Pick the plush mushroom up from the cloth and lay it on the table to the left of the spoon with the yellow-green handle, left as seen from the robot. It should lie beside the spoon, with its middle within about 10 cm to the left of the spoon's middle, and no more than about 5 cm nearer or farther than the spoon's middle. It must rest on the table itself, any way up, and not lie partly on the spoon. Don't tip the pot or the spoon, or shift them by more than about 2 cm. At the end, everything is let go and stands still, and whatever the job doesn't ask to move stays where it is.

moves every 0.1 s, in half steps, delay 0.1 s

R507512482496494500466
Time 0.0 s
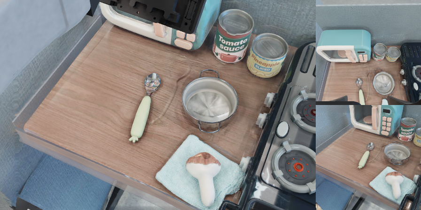C557 R500587346531568567590501457074

R516524465494490502466
R524542443488482501479
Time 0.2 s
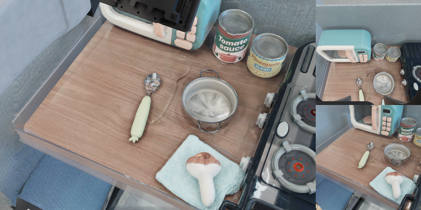C557 R501587345531568567590502457050

R522560429482476503500
R515570427480470505500
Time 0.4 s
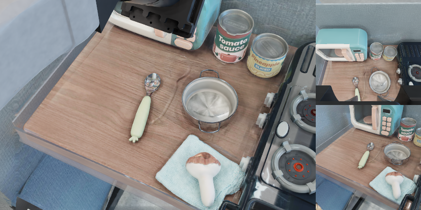C557 R505588341530568567591501458038

R511574427478466507500
R507576422478464507500
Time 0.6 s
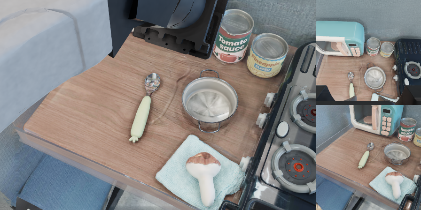C557 R508592336527570566592500462040

R505572422478464507500
R503574424478462507500
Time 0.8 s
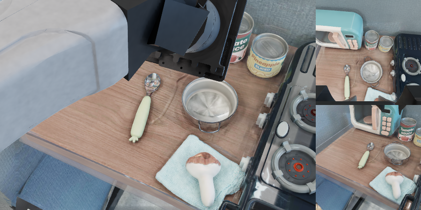C557 R511596330524573564594499467040

R501576424479462509500
R501580426479462511500
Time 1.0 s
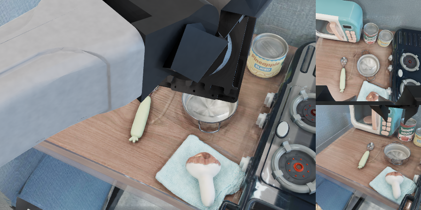C557 R513599325520575562596497473040

R501588428477462513500
R498590430477462513500
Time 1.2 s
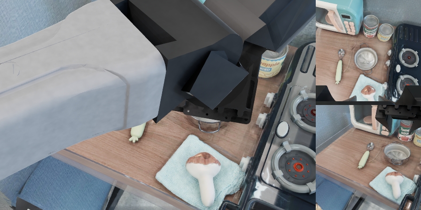C557 R516604319516578560598497479040

R498588434479462511500
R494584441481464511500
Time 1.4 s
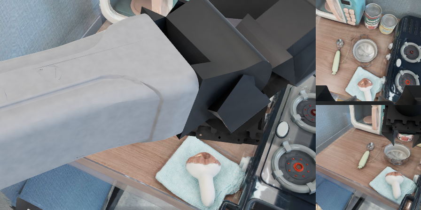C557 R518609314511581557599497485040

R491578453485468509500
R488570463487472509500
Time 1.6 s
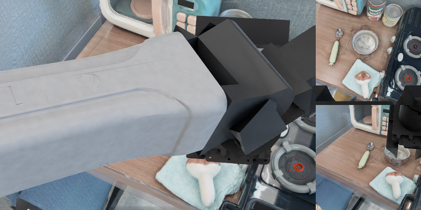C557 R519614310507584554600497492040

R486560469489476509500
R488550475491480509500
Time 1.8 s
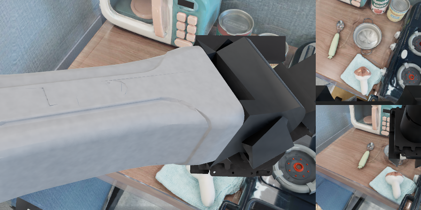C557 R520618307503585552600498498040

R485540481493486510500
R481538483495490510500
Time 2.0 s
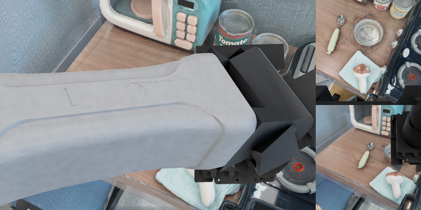C557 R521620306501586551600497502040

R479538487495492510500
R479540487495494510500
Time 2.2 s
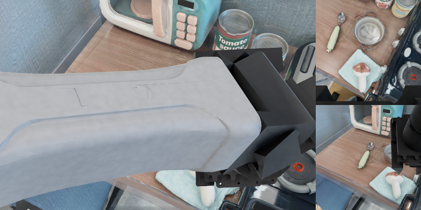C557 R520621306500586550600497504040

R483540489497496510500
R487540489498496508500
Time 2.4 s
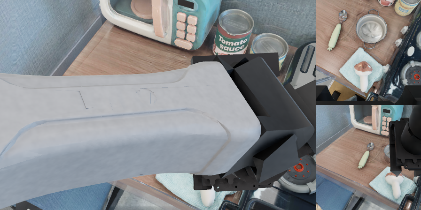C557 R520623305499587550600498505040

R489538491498496508500
R488530493498496506500
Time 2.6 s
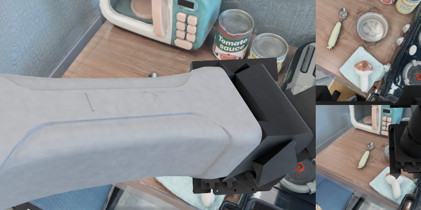C557 R520625305498587550600499505040

R488526493498498506500
R488522493498498506500
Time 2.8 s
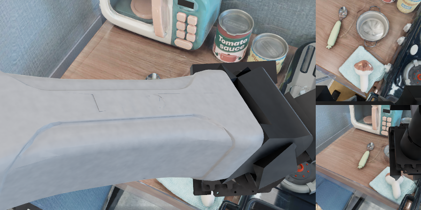C557 R520625305498587549600499505040

R486520493498498508500
R486520493498498508500
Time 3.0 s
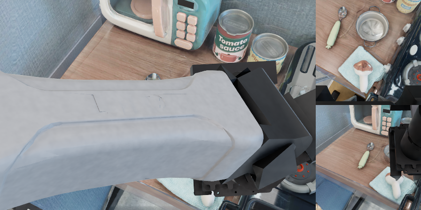C557 R520626305499587550600498505040

R486520493498498508500
R486518493498498508500
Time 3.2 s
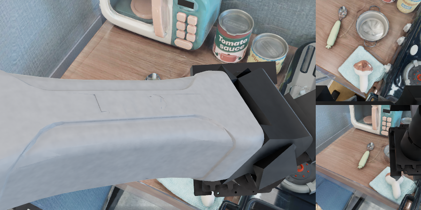C557 R520626304498587549600499506040

R490512495
R494504498
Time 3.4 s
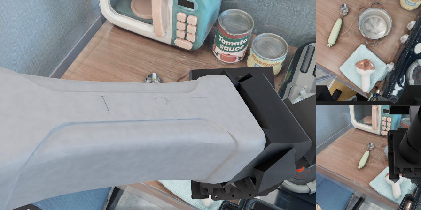C557 R519628304496587549600501506040

R496500500
R496500500
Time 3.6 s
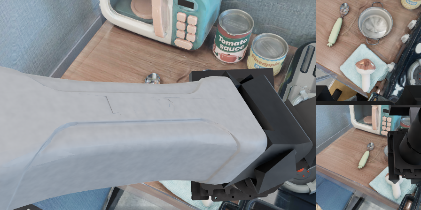C557 R519628304496587548600501506040

R496500500
R496500500
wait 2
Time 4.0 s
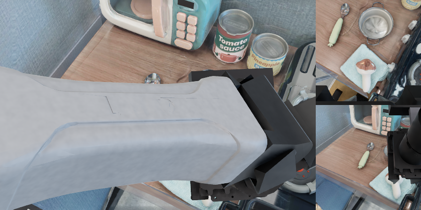C557 R519628304495587549600502507040

hold
hold
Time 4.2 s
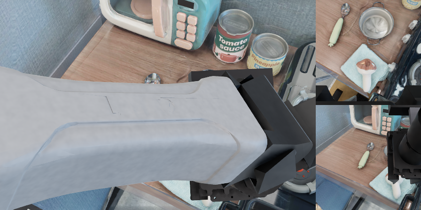C557 R518628304495587549600502507040

R498524508
R495544516500502500500
R497544516
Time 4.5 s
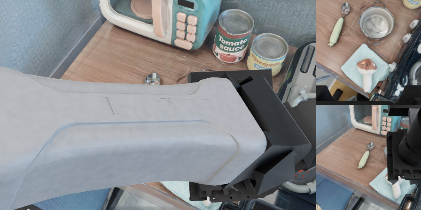C557 R518630304494587548600503507040

R505540522
R516530527505504490500
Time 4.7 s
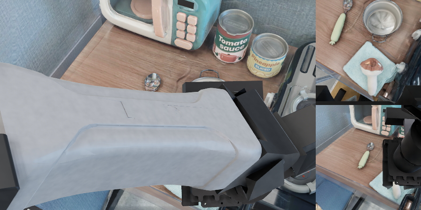C557 R515634304492588547600506507040

R518530527505504490500
R517530523502504492500
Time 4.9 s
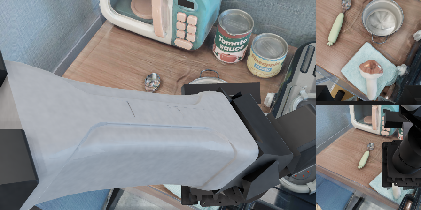C557 R515637305492587548600505507040

R517524521502504492500
R517514519502504492500
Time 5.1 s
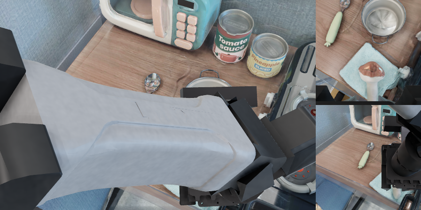C557 R515640306492587548600505506040

R515512517502504492500
R515512515500502494500
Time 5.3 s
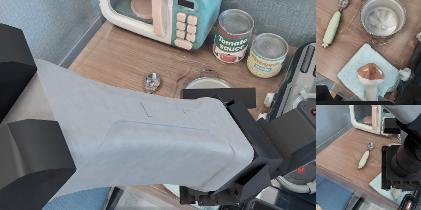C557 R516641307493587549600504506040

R513516515
R509516515
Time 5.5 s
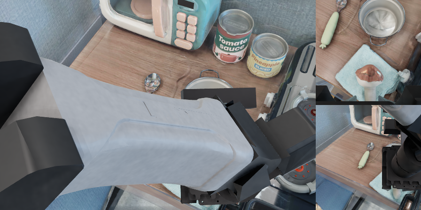C557 R516642308494587549600504506040

R509512513500502494500
R509506511500502494500
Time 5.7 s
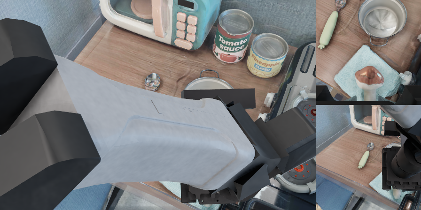C557 R516643308493587549600504506040

R512502507500504494500
R512500507
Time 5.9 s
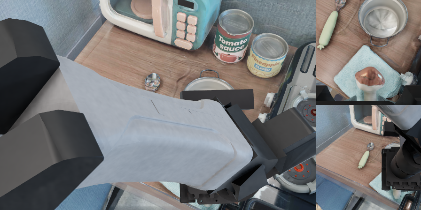C557 R516644309494587549600504506040

R510500507
R508500506
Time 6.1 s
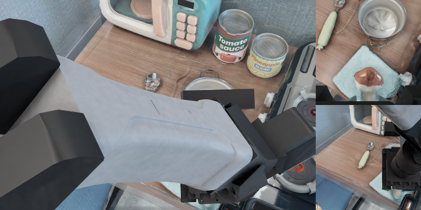C557 R516644309494587550600503506040

R508500504
R506500500
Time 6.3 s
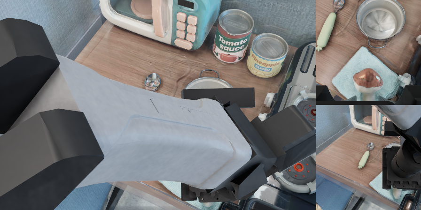C557 R517644309495587550600503505040

R504500498
hold
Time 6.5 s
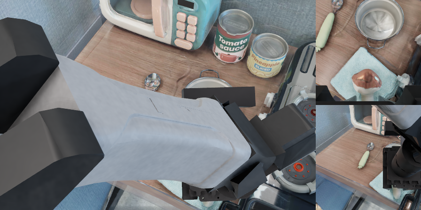C557 R517644310496587550600502505040

hold
hold
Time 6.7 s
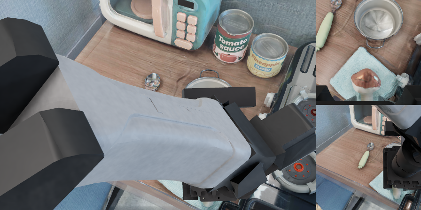C557 R517644309496587549600502504040

hold
R498500500500498500468
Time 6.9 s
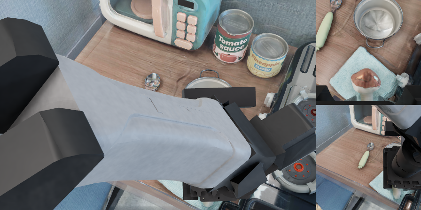C557 R517644309496587549600502504040

R498500500500498500468
R498500500500498500482
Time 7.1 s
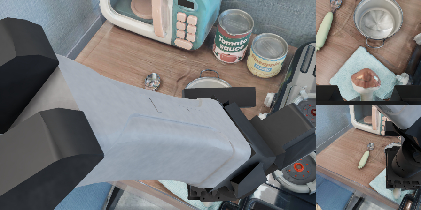C557 R517644309496587549600502504019

hold
hold
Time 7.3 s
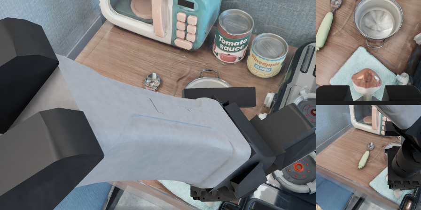C557 R517644309496587549600502504012

hold
R498500500500500500506
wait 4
R500476502500500500508
R498452504
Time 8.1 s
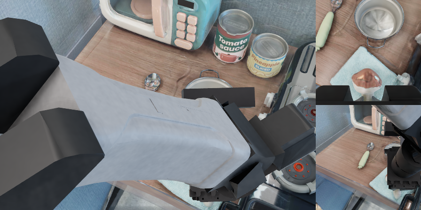C557 R517644309496587549600502504012

R482418525502504500500
R473390546504510496500
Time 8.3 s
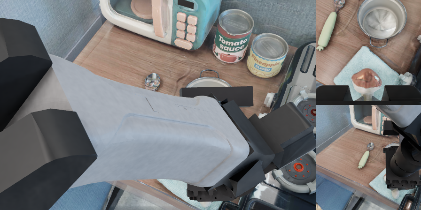C557 R515642309495587548600503505013

R460406564506514496500
R448438565504520500500
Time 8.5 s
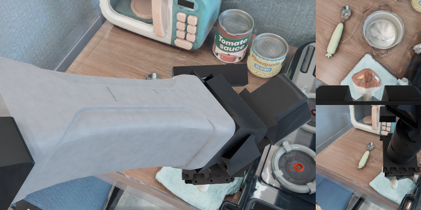C557 R513634314497587550600500506013

R444470559502524506500
R446484559500528506500
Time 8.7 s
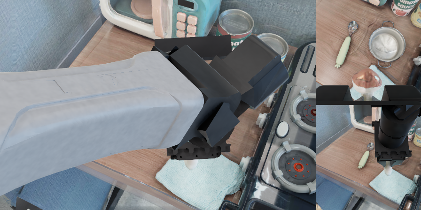C557 R508629320497586551600500506013

R452488563504530502500
R456490567506530500500
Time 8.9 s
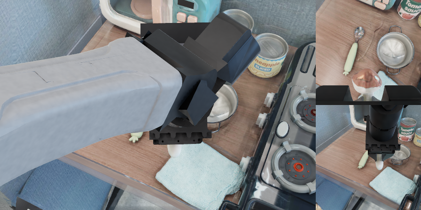C557 R502629324497587550600502503013

R477492549506526498500
R479490551508526499500
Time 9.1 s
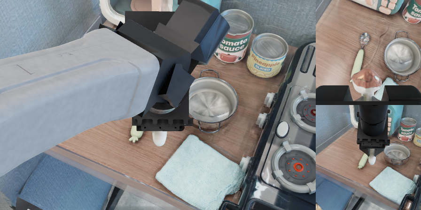C557 R497629329498587550600502500013

R474492557508526499500
R460494570508524499500
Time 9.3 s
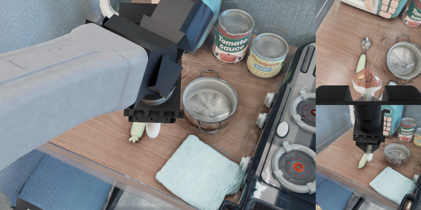C557 R495629332501586550600501495013

R471496554506520500500
R476498557506524500500
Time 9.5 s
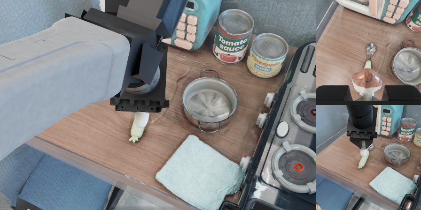C557 R490629337502586551600501494013

R476496565508526499500
R465494580510524497500
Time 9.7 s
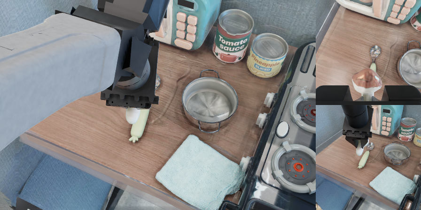C557 R488630339504587550600501490013

R476486571512518497500
R488492567514520497500
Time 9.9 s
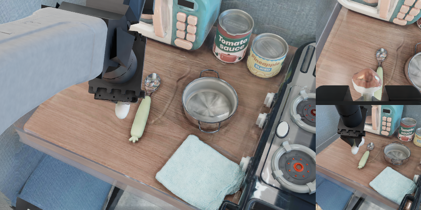C557 R482632343505587549599501489013

R494500560514520497500
R490510558512518499500
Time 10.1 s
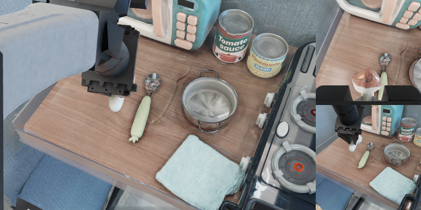C557 R481632346507586550599500485013

R485508555510514499500
R491504552512514499500
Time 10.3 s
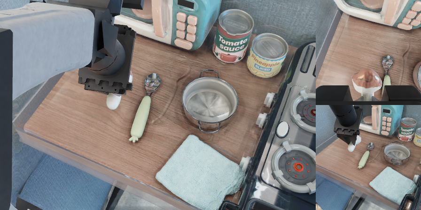C557 R479635348509586550599500483013

R499496544512512499500
R503494540512510499500
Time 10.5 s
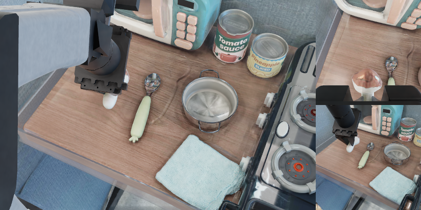C557 R478637350510586550598500481013

R504494536512508501500
R502500532510506501500
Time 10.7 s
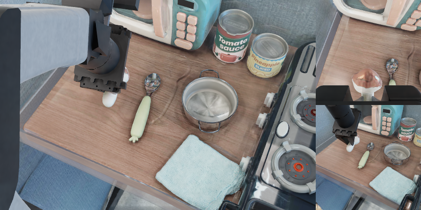C557 R478637351511586551598499480013

R500504530508506501500
R498508526506504500500
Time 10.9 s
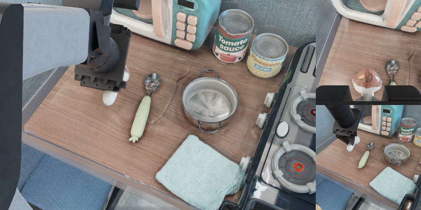C557 R478638352511585551598500479013

R498508524506504500500
R501504520506504500500
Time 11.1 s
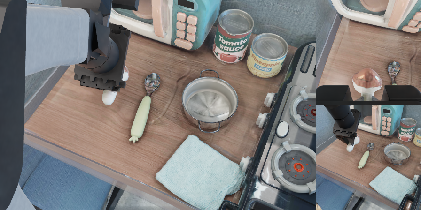C557 R477639353511585551598500479013

R503500518506504500500
R503498514506504500500
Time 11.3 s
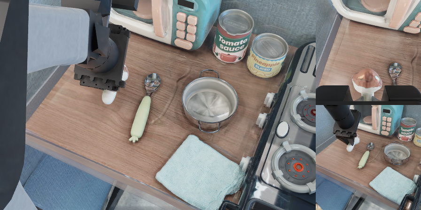C557 R477639354511585552598500479013

R501500512
R501500510
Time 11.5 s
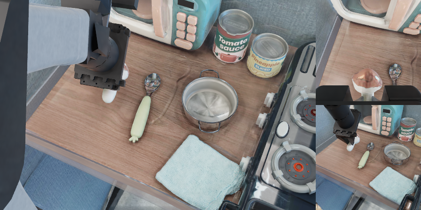C557 R477639355511584553598500479013

R501502508
R502502506
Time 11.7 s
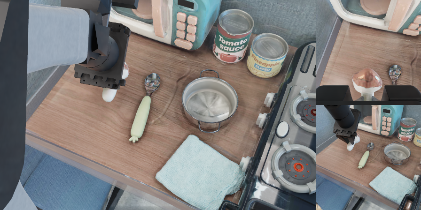C557 R477639355512584553598500479013

R502502504
hold
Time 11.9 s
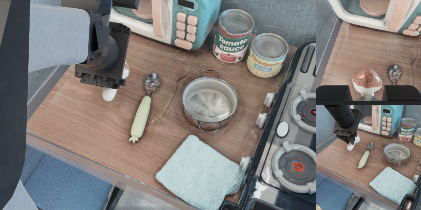C557 R477639355512584554598500478013

hold
hold
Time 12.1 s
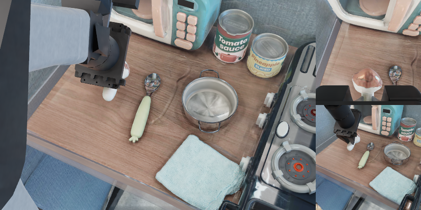C557 R477639356512583554597500478013

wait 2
R502508500
R502516500
R502520500
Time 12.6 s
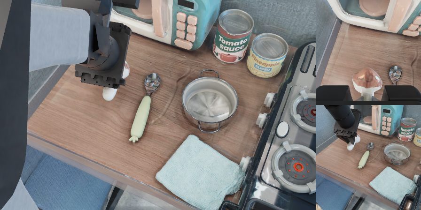C557 R477640356512583554597501478013

R502518498
R502516500500502500500
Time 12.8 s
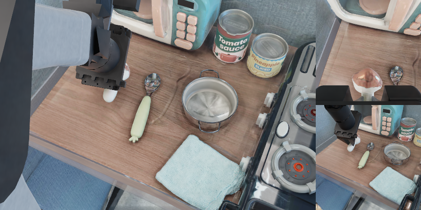C557 R477641356512584554597500478013

R504514502
R504518502
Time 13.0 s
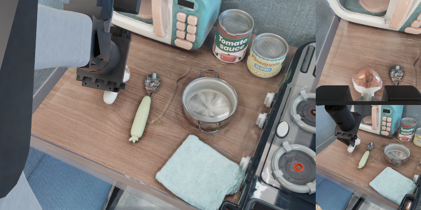C557 R477642356512584554597500477013

R502518500
R502512498
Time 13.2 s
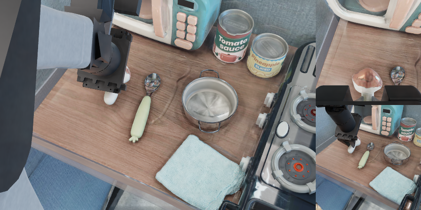C557 R477644356512584554597500477013

R502504500
hold
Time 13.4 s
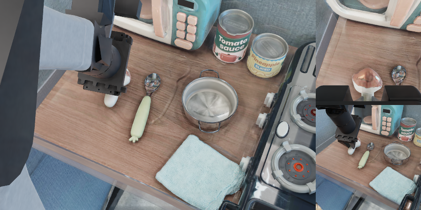C557 R477645356512584553597500477013

hold
hold
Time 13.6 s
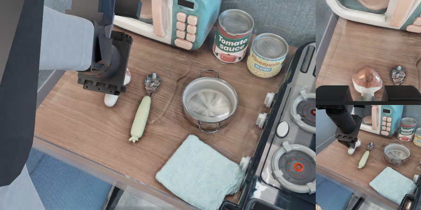C557 R477645356512583554597501477013

hold
hold
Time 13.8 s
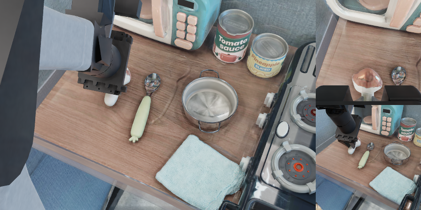C557 R477645356512583554597501477013

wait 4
R500500500500500500535
R502500500500500500535
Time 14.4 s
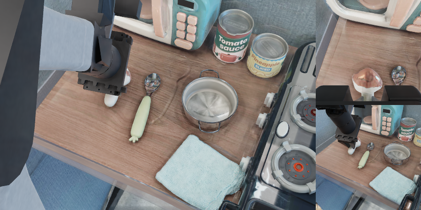C557 R477645356512583554597500477018

R500498500500500500523
hold
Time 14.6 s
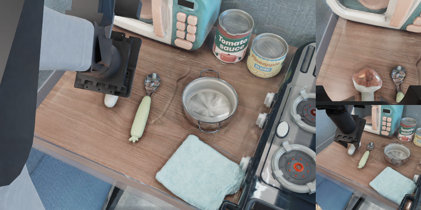C557 R477645356512583554597500477047

hold
hold
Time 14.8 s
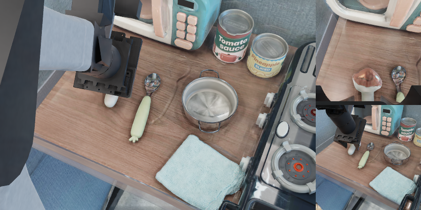C557 R477645356512583554597500477048

hold
R498476494
R499452488
R494412474
R490380463
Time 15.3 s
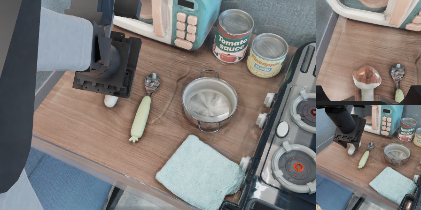C557 R477643354512584553597500477048

R490384465
R490408465
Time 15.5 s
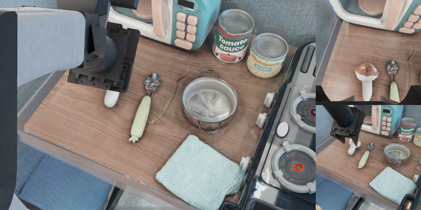C557 R477633353513583555597501477048

R492456469492500499500
R492488471488500501500
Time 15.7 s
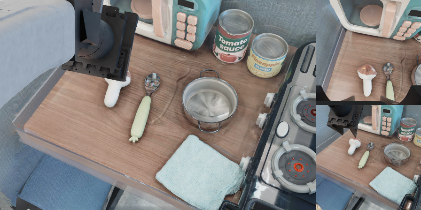C557 R477626351513581557597501476048

R493496482490500501500
R495492492
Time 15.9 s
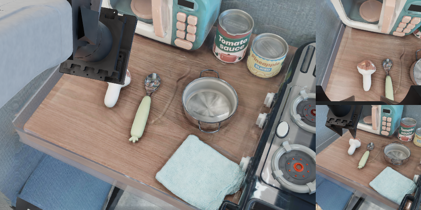C557 R477626349513583554597500476048

R496488500
R496486504
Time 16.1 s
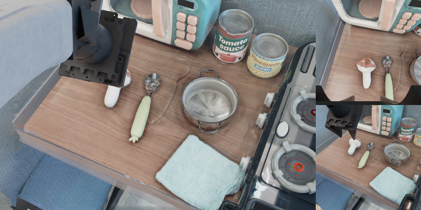C557 R476626348513584553597500476048

R496486506
R498488506
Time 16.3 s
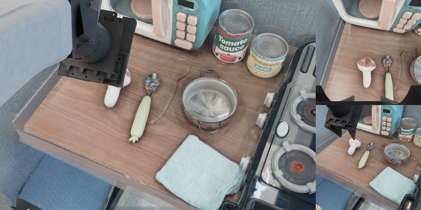C557 R476626348513584553597500476048

R500494502
hold
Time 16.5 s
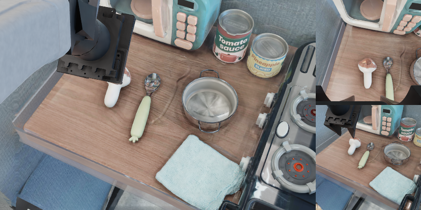C557 R476625349513584553597500476048

hold
hold
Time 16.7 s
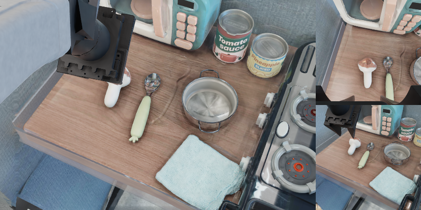C557 R476625348513584553597500476048

hold
hold
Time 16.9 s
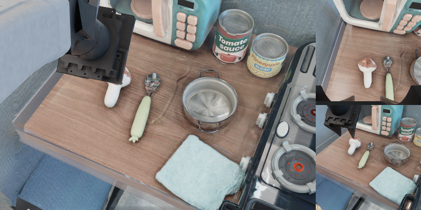C557 R476625348513584553597500476048

hold
hold
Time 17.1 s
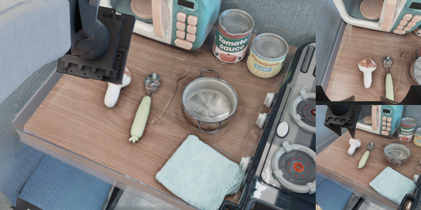C557 R476625348513584553597500476048

hold
hold
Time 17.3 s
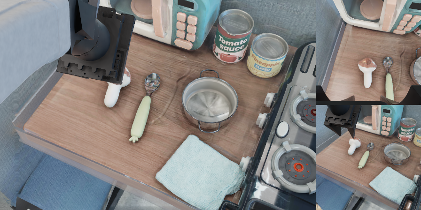C557 R476625348513584553597500476048

hold
hold
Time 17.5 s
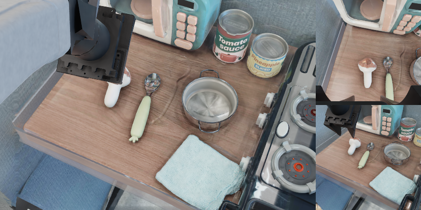C557 R476625348513584553597500476048

hold
hold
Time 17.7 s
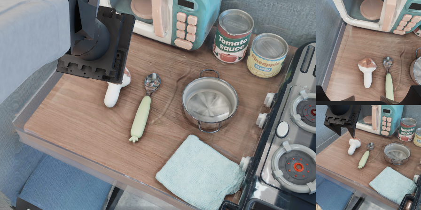C557 R476625348513584553597500476048

hold
hold
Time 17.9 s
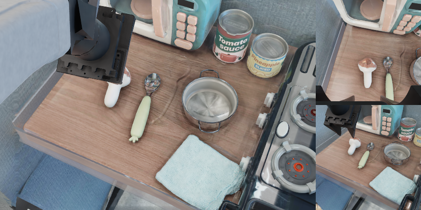C557 R476625348513584553597500476048

done
